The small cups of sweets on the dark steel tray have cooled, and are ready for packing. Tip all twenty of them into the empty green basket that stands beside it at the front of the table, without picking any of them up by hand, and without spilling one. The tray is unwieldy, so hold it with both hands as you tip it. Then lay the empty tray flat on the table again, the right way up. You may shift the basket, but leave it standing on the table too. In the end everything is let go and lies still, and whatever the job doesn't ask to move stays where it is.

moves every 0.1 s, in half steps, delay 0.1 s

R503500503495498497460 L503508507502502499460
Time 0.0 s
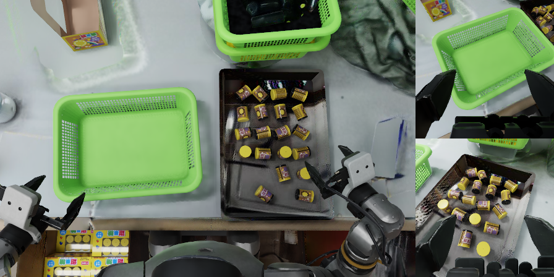C580 R567672271466560572591502541082e574669207 L435656253531562572593497462082e423650190

R505498509488496492460 L507514512503506497460
R509498518480494485462 L516524526507510497461
R513500523476494483481 L522532534509512495481
R518506529471492483492 L536542548511514494492e503526507
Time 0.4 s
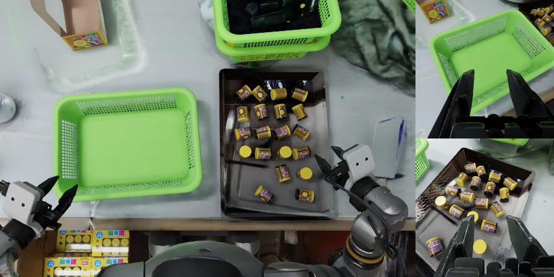C580 R568672273468568566590500544035e577664210 L436659256535559573591496460034e424653191

R521510532466492484500e528422541 L546548553509514492500e503526513
R526514535469494487500e520424540 L561546559511514491500
R526518535471494490500 L566542562511512491500
R525522537477496498500 L574540559505510493500
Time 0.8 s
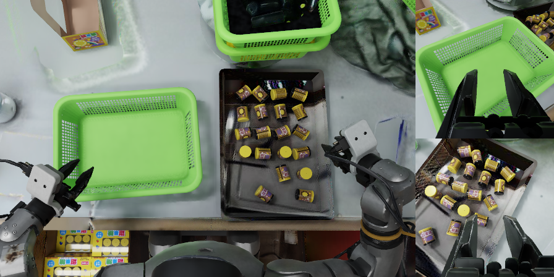C580 R572673279472581551587499549031e581652218 L442666266541552575589495454030e424658195

R528524534480498498500 L574538556502506493500
R527526530486502501500 L576532549501504494500
R528524529490502500500 L573528546499502496500
R528522529494504502500 L572526542496500495500
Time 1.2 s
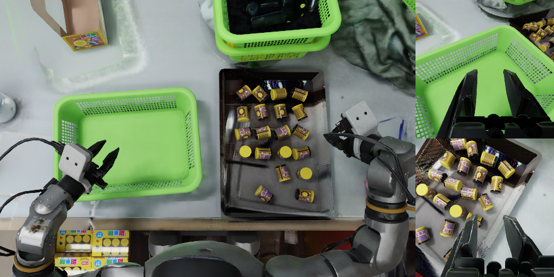C580 R575676285471586542586505550031e580647225 L454671276544548576588494452030e424663205

R524520530497504505500 L571524540496498495500
R523518528499506506500 L570524539495496497500
R521518526501506507500 L571522537495496497500
R520518525503508507500e492496519 L573520536493494498500
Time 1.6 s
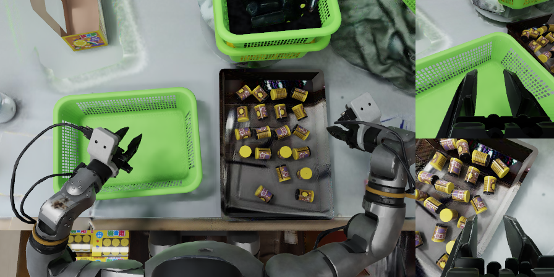C580 R578681290468586540587510548031e579648230 L465675284543548576589491455030e425666216

R520516525505510509500e493496516 L572520534493494498500
R516516526509510511500 L576522536492492499500
R516516529510512512500 L577522538493490501500
R511518527511516514500 L585520542491486502500
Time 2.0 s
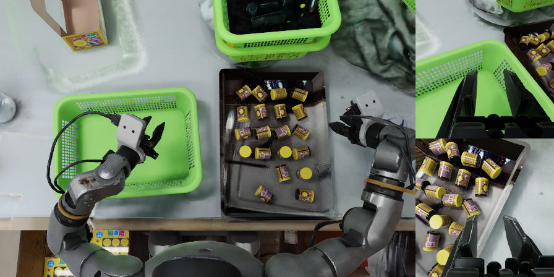C580 R581686293466584542589515543031e577649233 L477678292540550577591488460030e432671229

R513516528514520514500 L588522545490482503500
R509516526519524513500 L595524547488480504500
R507518525519528513500 L596528548487476506500
R498512520520530509500 L589528546488474510500
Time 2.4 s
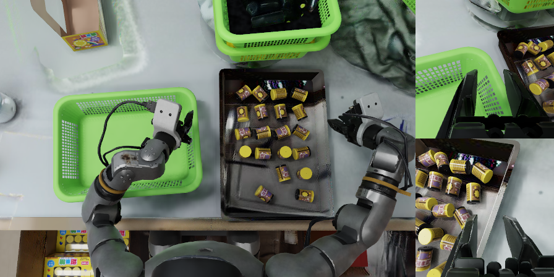C580 R583692296465579551593520532031e576653234 L494683300532557576595485471030e447674242

R492504519521532506500 L582530544487472513500
R486494511520532502500 L569530537487472513500
R483484511517532499500 L559528532489474512500
R484478505513528494500 L546520525493478511500
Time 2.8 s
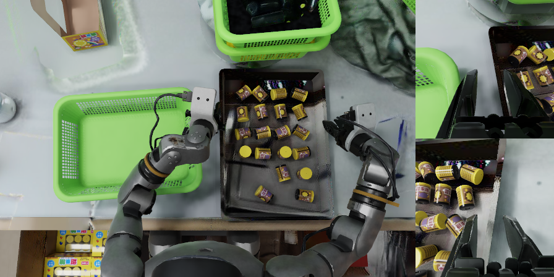C580 R582698296475574562597521515031e575661228 L508691306516567572599488489030e465674249

R485476504512524493500 L538514521498482510500
R491476502509518492500 L525504515501488507500
R494478502508514494500 L521496514504492505500
R498480504506508495500 L519484510507498502500
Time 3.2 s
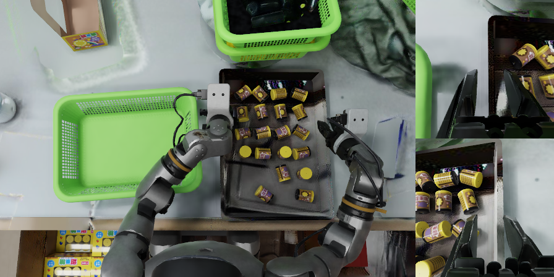C580 R580697296486573567598518502031e573667224 L512697308503573569600494502030e475671250

R498486504505502496500 L519476508510502500500
R501486504 L516472507509506498500
R501488504 L518470506510506497500
R501488504 L518470506509506498500
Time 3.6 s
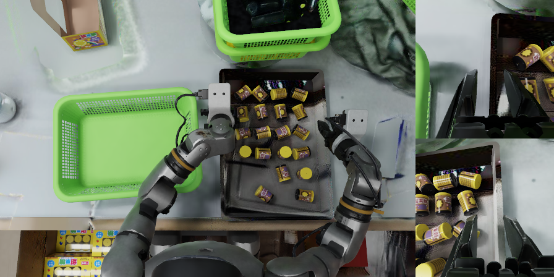C580 R580696295488572568599516500031e572668224 L512699309500573568600496504030e476670251

R501488504 L518470506509506498500
R501490504 L514476504507504497500
R501492504 L510486500
R500494503 L506492501
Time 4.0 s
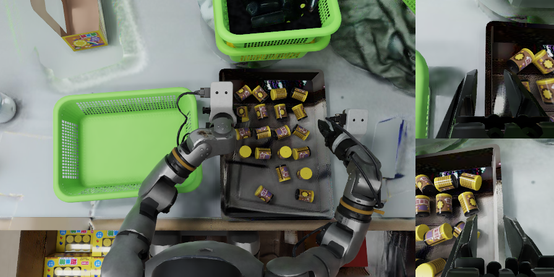C580 R580695296488572569599516500031e573668224 L514695309503571570600494502030e476670251

R500496503
hold
hold
hold
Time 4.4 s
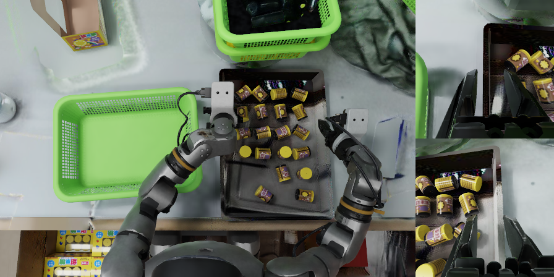C580 R580695296488571569599515501031e573668224 L514695309503570571600494501030e476670251

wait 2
R504510499 L502510499
R506520498 L504520499
R506536495 L505536496
R505548493 L502546496
R501552494 L500548497
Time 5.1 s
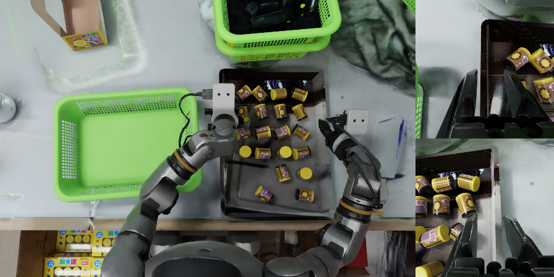C580 R580697296488570570599516501031e572668223 L515698309504570571600493501030e477671250

R501550494 L499546498
R499546496 L499540498
R499540496 L499534498
R498532494 L500524497
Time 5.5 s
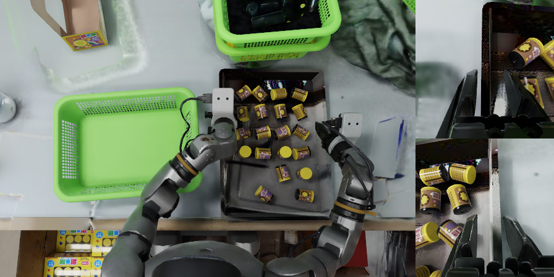C580 R581704296489570570599516501031e571670222 L515705309504570571600493501030e477672249

R498526494 L499520498
R498520494 L497516497
R496518495 L497514497
R495514494497500503469 L499510496498500501470
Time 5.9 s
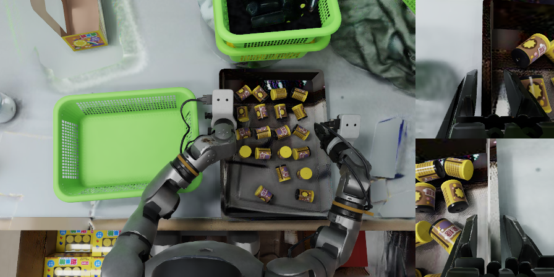C580 R581706296489570570599515500031e570671222 L515707309504570571600493501030e478673248

R495512494497500503469 L499506496498500501470
R496510495498500501483 L500506497498500501484
R496510495 L499506496498500501493
R496510495 L499506496498500501493
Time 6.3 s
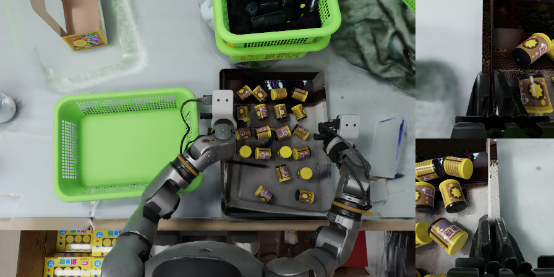C580 R581707296489570570599515500005e570671222 L515708309504570571600493501007e478673248

R496508495 L500506497498500501493
R496508495 L499506496
R496508495 L499506496
R496508495 L500504497
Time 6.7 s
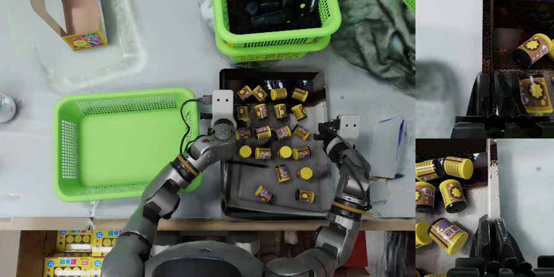C580 R581707296489570571599515500005e570671222 L516708309504570571600493501007e478673248

R496508495 L499506496
R496508495 L499506496
R496508495 L500504497
R496508495 L500504497
R496508495 L500504497
R498494494 L501492494
R501480492 L502480493
R505462481500502500496 L507460487503502500493
R511444476504504499496 L513442484507504499493
R525422464516510497496 L531418485516510497493
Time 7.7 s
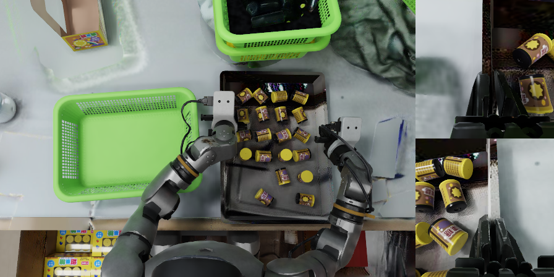C580 R581705293489571569599516499005e571671220 L516705307504571570600495500007e478673248

R537414447519516498496 L547408482520516496493
R549412440527520496496 L561406484525522495493
R552412440532522495496 L570406487529522494493
R555420435533524494496 L575412485531524493493
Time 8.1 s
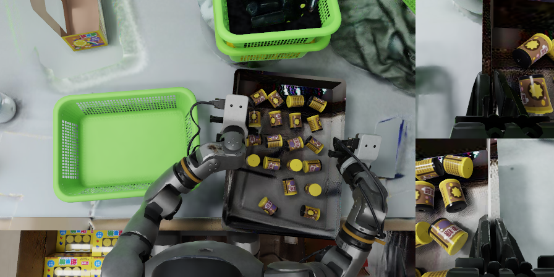C580 R587695283496565576598517491005e571672209 L524693304512564576599495489007e479673248

R555420435534526491496 L576416482531524493494
R554416436532524489496 L576414479532524492493
R554414436534522488496 L576410479531522490493
R550394454531516488496 L567394484528516490493
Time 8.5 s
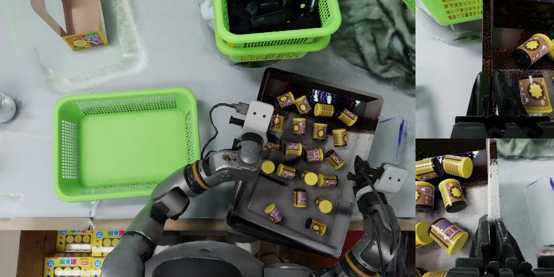C580 R596685270510553584596517477005e569673199 L537681300526551582596495473007e484669249

R545380473527510489496 L556380490525510490493
R528368516517498489496 L526374510515498493494
R514370543508490494496 L502378522507490497493
R494382572502482499495 L475392536497482500493
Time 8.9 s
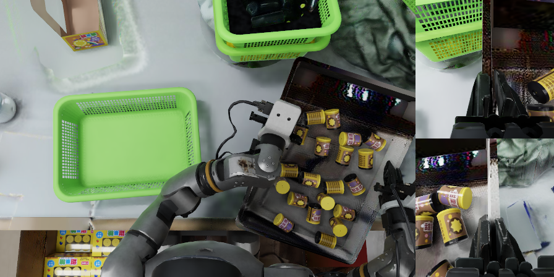C580 R603666268517541590596515475005e572668199 L545660300532538587595495468007e490660251

R482394582497478503495 L460406540492478499493
R467414589495478504495 L447424546490478500493
R458424591494478502495 L438436548489478499493
R450442587496480501495 L434452546490482500493
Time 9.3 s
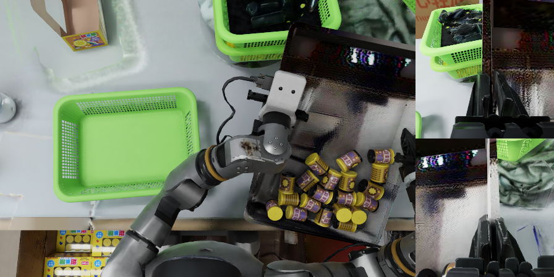C580 R600648282506542590598515486006e581654214 L538643307521539590598495480007e492646254

R446448583496482498495 L433458544492484499493
R439462578499484498495e493450549 L428470545496486498493
R434466574502488496496e489460547 L427472546497488497493
R423474573506490498496 L417478550502490499493
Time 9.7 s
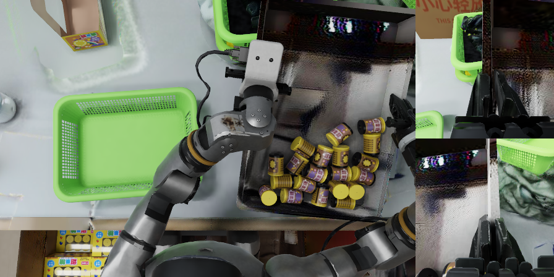C580 R590641297496545589599516496005e580645226 L526636316512542590599495489007e487638256

R412476576507492499496 L408478552504492499494
R403484571507492499496 L399484551507492499494
R401486562507494497496 L400488548507494499494
R395490554507496497496 L396492543507496499494
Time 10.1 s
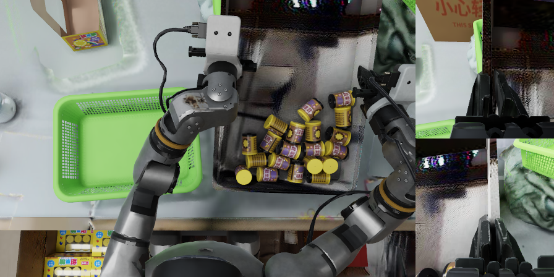C580 R574640310491544589599516502005e575645238 L509635325507542591600494495007e478637259

R391486550510496497496 L392490539507498499494
R383488540510496497496e448514547 L384490532507498499494
R380486536510498497496e447508540 L379488526507496499494
R366482529507496497496 L367488517507496499494
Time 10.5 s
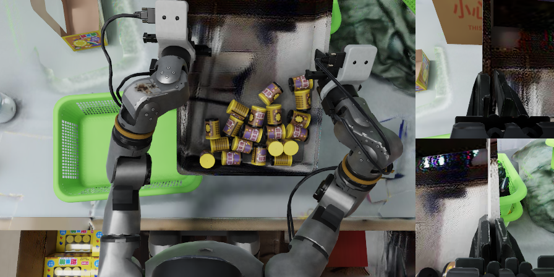C580 R555642319489542590599515505005e564650248 L489637332506541591600494497006e465639260

R358482525506496498496 L361488513506494501494
R358482515506496498496 L359486504506494501494
R358484509507496499496 L361488500506494501494
R357486505509496498496 L360492495507496499494
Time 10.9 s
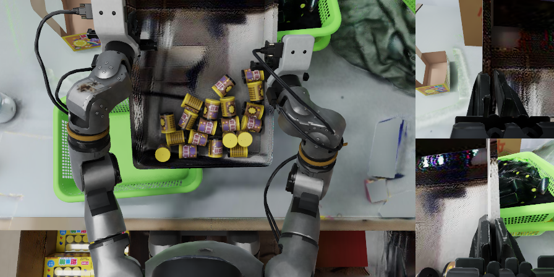C580 R530643323486542590599515508005e551652255 L464638334503540591600494500006e451639258

R359486504512496498496 L360492493510496500494
R359490501516496497496 L360494490513494500494
R362494498519496498496 L365498489516494500494
R374494497522498498496 L377498489518496500494
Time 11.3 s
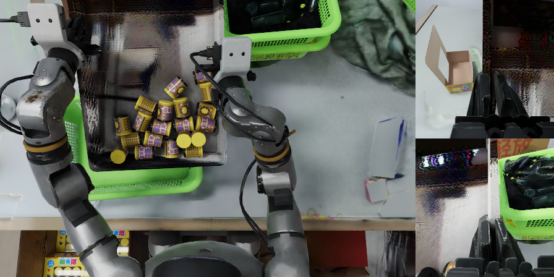C580 R506646323484540590598515511005e537654257 L439640332500538592600493502006e440638251

R384494496524498498496 L387496488523496502494
R412490497523500500496 L414490492521498501494
R433484497523500500496 L435486493520498502494
R460478499517500499496 L465482498516498500494
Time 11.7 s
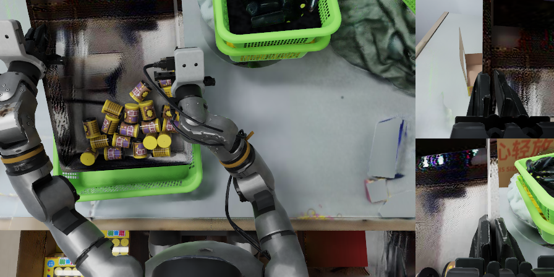C580 R488650322483533593598514513005e528656255 L422643330499531595600493503006e434640246

R477476498513498500496 L480480498511498501494
R489474499510498500495 L492478499507498499494
R490472498508498501495 L494478499507498499494
R490472498508500501495 L494478499507498499494
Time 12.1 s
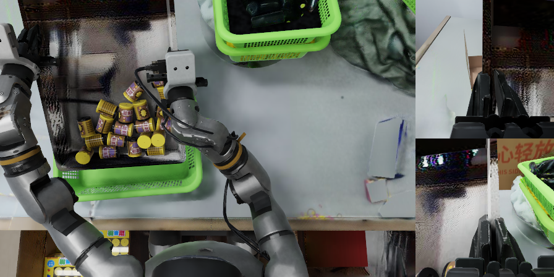C580 R486650323483530594598513513005e526657255 L419643330499529596600494503006e433641246

R490472498508500501495 L494478499507498499494
R490476498508498501495 L494480499507498499494
R493482498 L496486498
R493488498 L496492498
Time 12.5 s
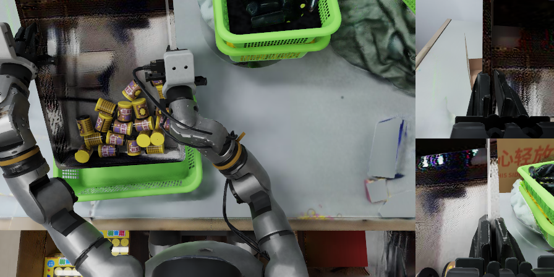C580 R485648323483528595598512514005e526656255 L419641330498527596600494503007e433641246

R495492497 L497496500
R496496498
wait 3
R500504503507500502495 L500502500504500502493
R499508506513500503495 L501500502513500503493
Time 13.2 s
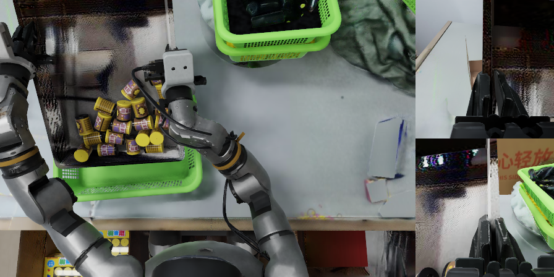C580 R485647323483526595598512514005e526657255 L419640330498525597600493504007e432641245

R499506506527500504496 L503492497527500504493
R501500507537500504496 L503480495537500504493
R500482503545500505496 L504460486547502503493
R500468497549500504496 L505444481549502504493
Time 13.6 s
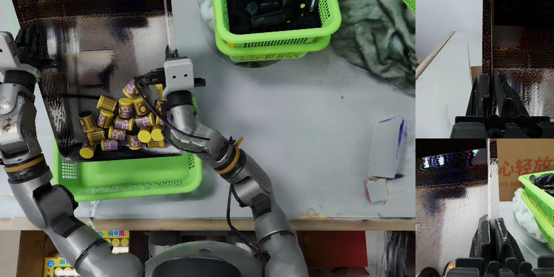C580 R484649323482513597598512516005e527661253 L418642329496512599600495504007e430648242

R501458486551500505496 L506434467552502504493
R504452476552500507496 L509428457554502503493
R506448467552500504496 L509424444552502504493
R507444461552502507496 L509422438552504504493
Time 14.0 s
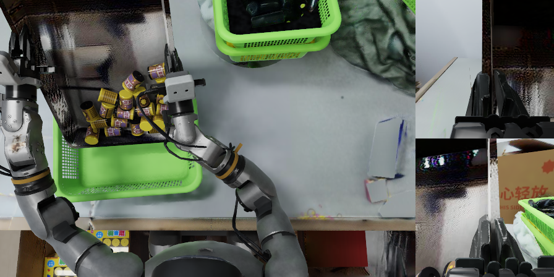C580 R484644321481486597598508520005e530665251 L418634324496485599600496504007e428656236

R506448454549500507496 L509426431551504505493
R508454450548500505496 L510434427548504505493
R510460446545500505496 L512442423545504505493
R507462442543502506496e505522483 L511444422545502505493
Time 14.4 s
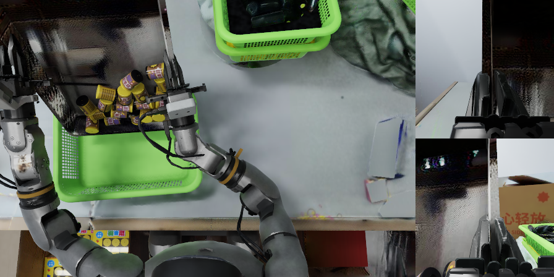C580 R485636314481460589597504522005e532668249 L419625314496459591600497503007e427662230

R508470440541502506496e503522482 L511452419543502506493
R508476437538502505496 L512458416542502507493
R508482434538500505496 L512464410540502508493
R508488434538500505496 L514472409540502508493
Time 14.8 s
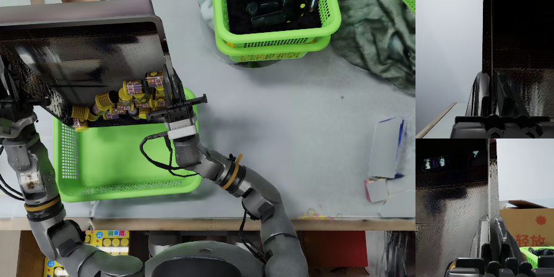C580 R485631304482440577597500523005e534671247 L419619302496439579600496503008e428668225

R508496434535500505496 L514482409539502510493
R508504434533500506496 L515490413538502508493
R509512438529500504496 L516498418533502509493
R510516443527500504496 L517502422530500509493
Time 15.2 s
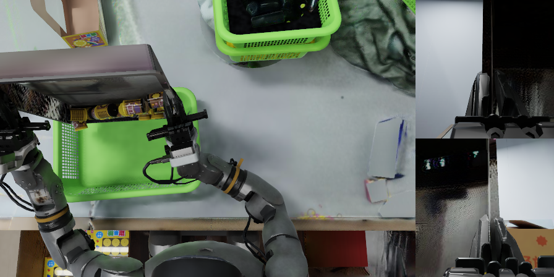C580 R486629293482424562597496523005e535673245 L420617287497423564600497502008e432675219

R508518452519500505496 L515506436523500510493
R508522465514502504496 L512508451516500507493
R506518482505502503496 L511506473508502507492
R506516495 L510504487502502506492
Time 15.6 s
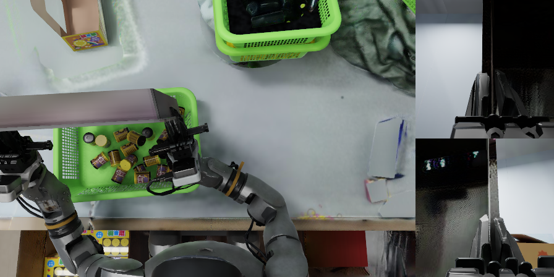C580 R486630284483415551597495523005e536674244 L421618277498415552600499503008e435679216

R505514503 L509504498
R504514505 L508506501
R505514506494502499496 L508506501
R505514506494502499496 L508506501
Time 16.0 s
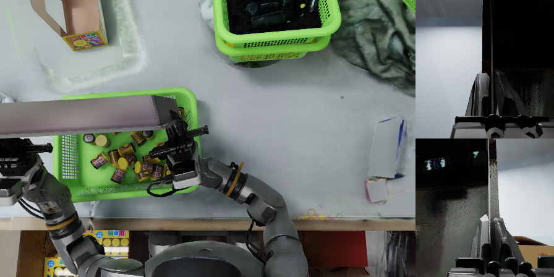C580 R486630283483415549597495524004e536675244 L421618276498414551600500503008e435679216

R505512506e496510488 L507504502
R505508506e495508491 L506502501
R504504505 L504500499
R501502504
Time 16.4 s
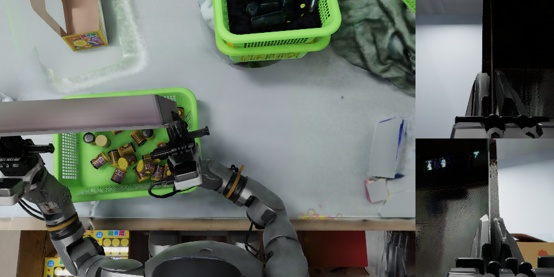C580 R487632283483416551597495524004e536676242 L422618276499415552600500502008e435679215

R501502504
R506482511497504500497 L508478509498502501493
R514460517496506501497 L514456520
R533442525490506500496 L533438538491506502493
R548438531484508500496 L548436549484506500493
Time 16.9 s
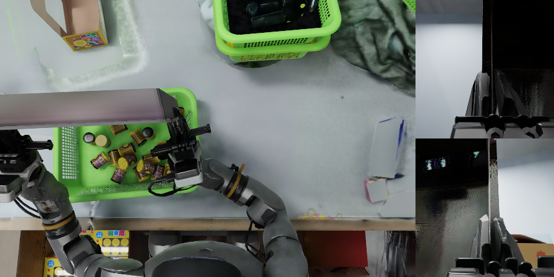C580 R488628285485416552597496522004e537675242 L423614279501416554600501501008e433677217

R577448538474508500496 L576446562476506499493
R598460541468508498496 L596460571468506498493
R619478542462506497496 L620478575463506499493
R630486539460506499496e570504466 L632488573462506500493
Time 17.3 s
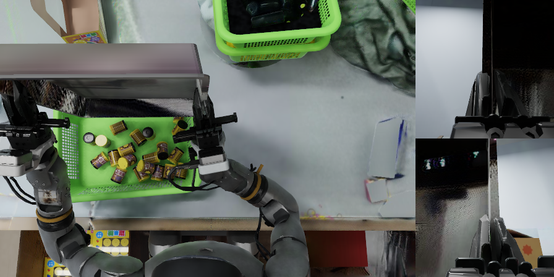C580 R502619291488424564598499518005e545675242 L437605289503424565600501496007e430670225

R637500536460504499496e572504455 L639506567462504500493
R642508532462504500496 L644514561463504502493
R644518522463502499496 L647526548464504501493
R645524516463502499496 L648534542466502502493
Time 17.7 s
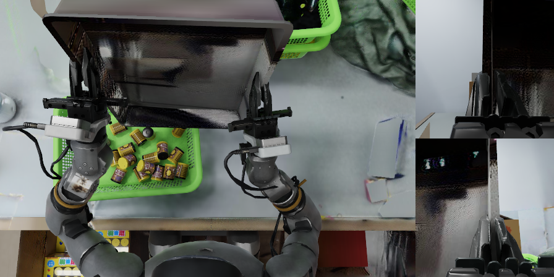C580 R527619297491441580599503514005e558675234 L462605301505441580600499493007e434663240

R645534504464502501496 L647542532466502502493
R644536496466502502496 L647544525467502504493
R639544487466500502495 L643556518464502503493
R637550482464500501495e532480425 L641564515463502505493
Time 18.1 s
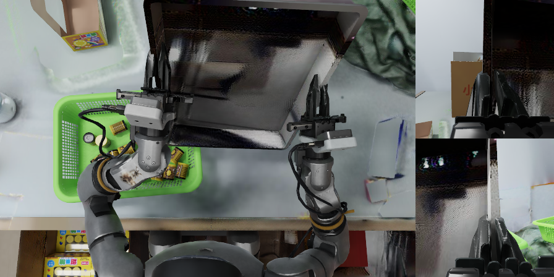C580 R553626298494461592599507509005e570672220 L488613306508459591599498490007e450660253

R625566470463500502495e521484424 L629582501461500506493
R615576461460500502495 L618594489460500504494
R586592451460496502495 L587614471458496506494
R564602446459494500495 L562626460458494506494
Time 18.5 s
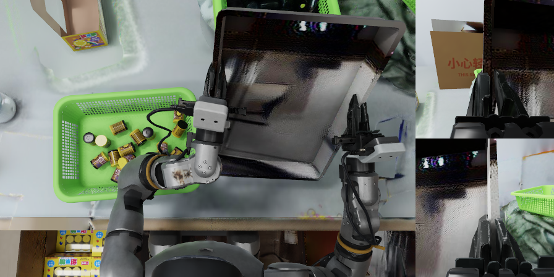C580 R575641294496486599599511506005e573669206 L510629305510484598599497489006e468663255

R535612454459492500495 L537636463458494506494e559572442
R521612465459492500495 L520638471457492504494e548570435
R509564482475494497496e499494486 L509582485474494503494e527540460
R502518493492496496495e500498497 L505528496491496505494e507506492
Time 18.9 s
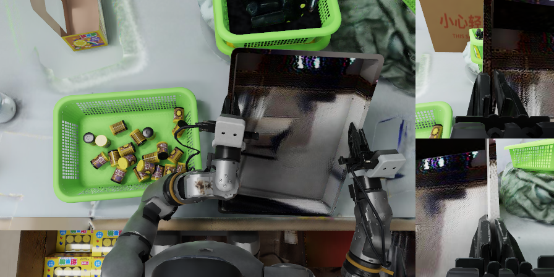C580 R581663286492514599599515506005e573667197 L516654299508512599600495492006e477674247

R502538506482498497496 L503552507481496505494
R501536504482498497496e509490505 L503552507481496505494e501506494
R500572510468496498496 L503592513467496504494
R502542506480498498496e512488511 L505560509478498502494e499504496
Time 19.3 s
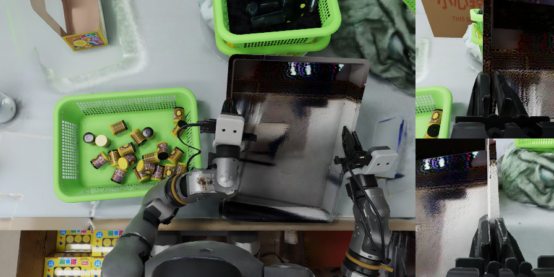C580 R581671287491525596599516505005e574667198 L516663300506523597600496494006e477676245

R503566516469496497496 L502588519467498501494
R502578524463496496496 L504604527460498502494
R502562519469498497496e515488537 L505584522468498502494e504500499
R503568513468500498496 L505586519467500504494
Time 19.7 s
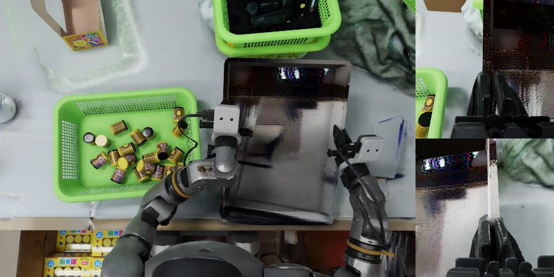C580 R581684290489543589598517504005e576666204 L515678304505541591600495497006e476677244

R504568517466498496496 L506592521464500501494
R504576520462498497496 L505600522460500502494
R507570515465498498496 L507590518464500501494
R508554509472498497496 L509570511471500503494
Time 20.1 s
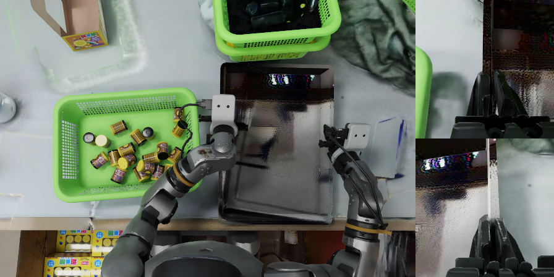C580 R580697293488561578598518501005e576665212 L515694307504560580600495499007e476676245

R511544507476500496496 L509558508476500502494
R509530505483500495496 L511542507483502501494
R510522502487500497496 L511530504487502500494
R510512502493500498496 L510518502491502502494
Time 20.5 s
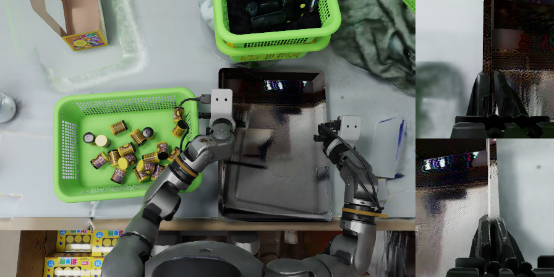C580 R580705295488572569598517499005e576665219 L514705309504570571600494500007e478674247

R510506502496500498496 L510510502494502502494
R509506498 L509508498495502504493
R507506497 L509506495495502504493
R508506494 L508506494497504505493
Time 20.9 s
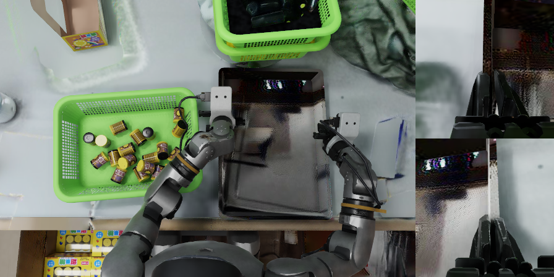C580 R580706296489573568599517499005e576664221 L515707310504572569600493501007e479673248

R507504492 L509506492497504505493
R507504492 L509504492498504504493
R507504492 L509504492498504504493
R507504492 L508504491498504504493
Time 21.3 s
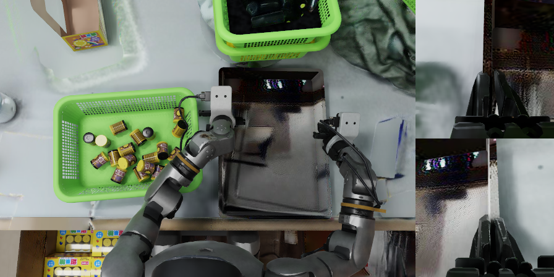C580 R580706296489572568599517499005e575664221 L515707310504572569600493502007e479672248

R507504492 L508504491498504504493
R505504493 L509504492498504504493
R505504493 L508504494
R503504495 L506504495
R502504496 L503504495
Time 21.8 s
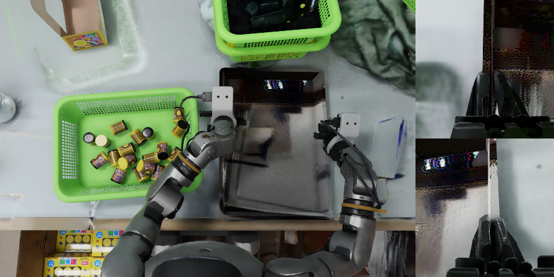C580 R581706296489573568599517499005e576664221 L515707310503572569600494501007e480672248

R502504496 L503504495
R502502496497500500522 L503504495498502501519
R503502497497500500522 L503504495498502501519
R503496503502500499516 L503502497499502498515
R505490509 L500498503
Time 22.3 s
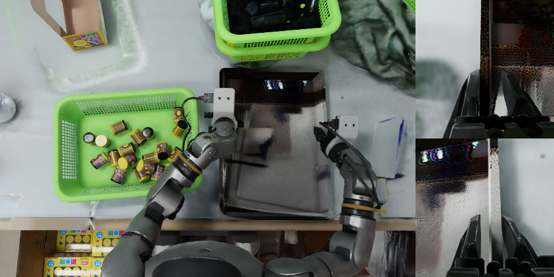C580 R581708294488575565598517498024e576664221 L516708309503573568600495500024e480672248

R503488510 L500496503
R502492506 L500496503
R501494504 L500496503
R501484504 L500484503
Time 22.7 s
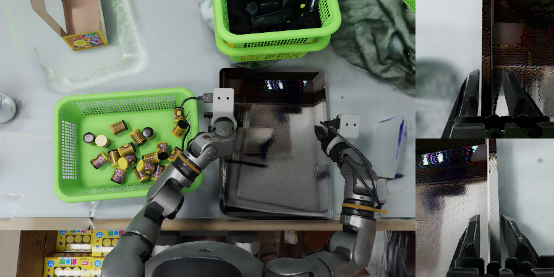C580 R581707295488574566599517498025e576664221 L515708309503574568600495500025e480672248

R500474503 L501474502
R500456500 L501456502503500500500
R496444495 L500440503506500501500
R501434486507500502505 L497430503516500500500
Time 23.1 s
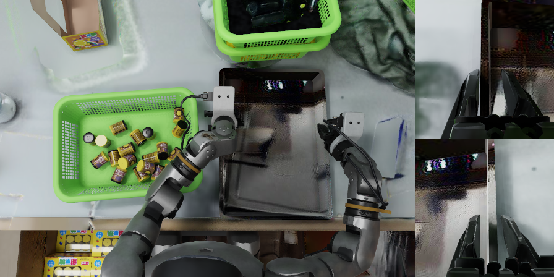C580 R582702295490574566599515498025e577662221 L516704309504573568600495500025e479672248

R502432477511500504505 L494426502523500500500
R505438475514500504511 L494434502526500500512
R504438479515498503509 L496444501524500501512
R503454485513500503511 L496460501520500502513
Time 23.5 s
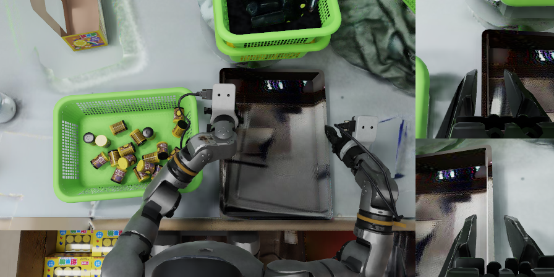C580 R583692291490571570599516499035e579659216 L515692310504564577600494499033e478672249

R500464490510500502507 L496472501516500500508
R498480494 L496486501508498501500
R499492496 L496494501
hold
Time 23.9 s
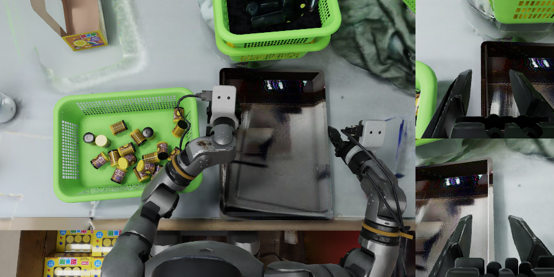C580 R584687290489567574599516500044e580658212 L515687310505558581600494498043e477673248

hold
hold
hold
hold
hold
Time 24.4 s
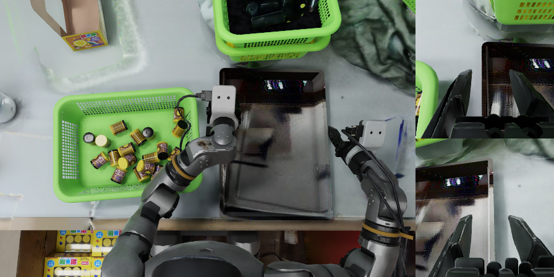C580 R584686289489567574599517500044e580658212 L514687310504558582600495499043e477673248

hold
hold
hold
hold
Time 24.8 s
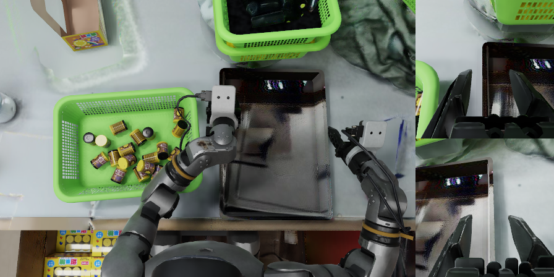C580 R584687289489567574599517500044e580658212 L514687310504558582600495499043e477673248

hold
hold
hold
hold
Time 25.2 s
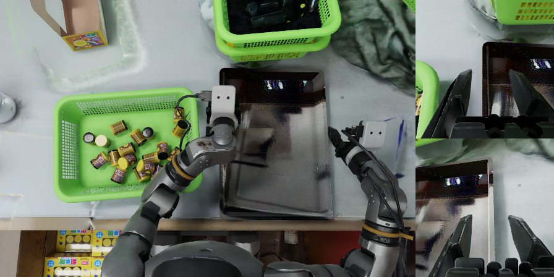C580 R584687289489567574599517500044e580658212 L514687310504558582600495499043e477673248

hold
hold
hold
hold
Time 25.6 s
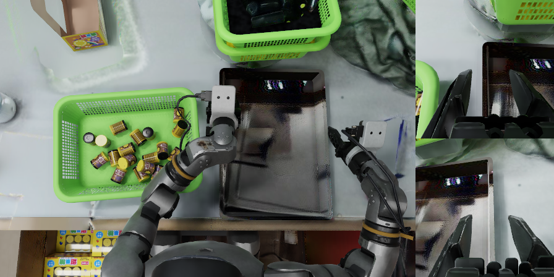C580 R584687289489567574599517500044e580658212 L514687310504558582600495499043e477673248

done
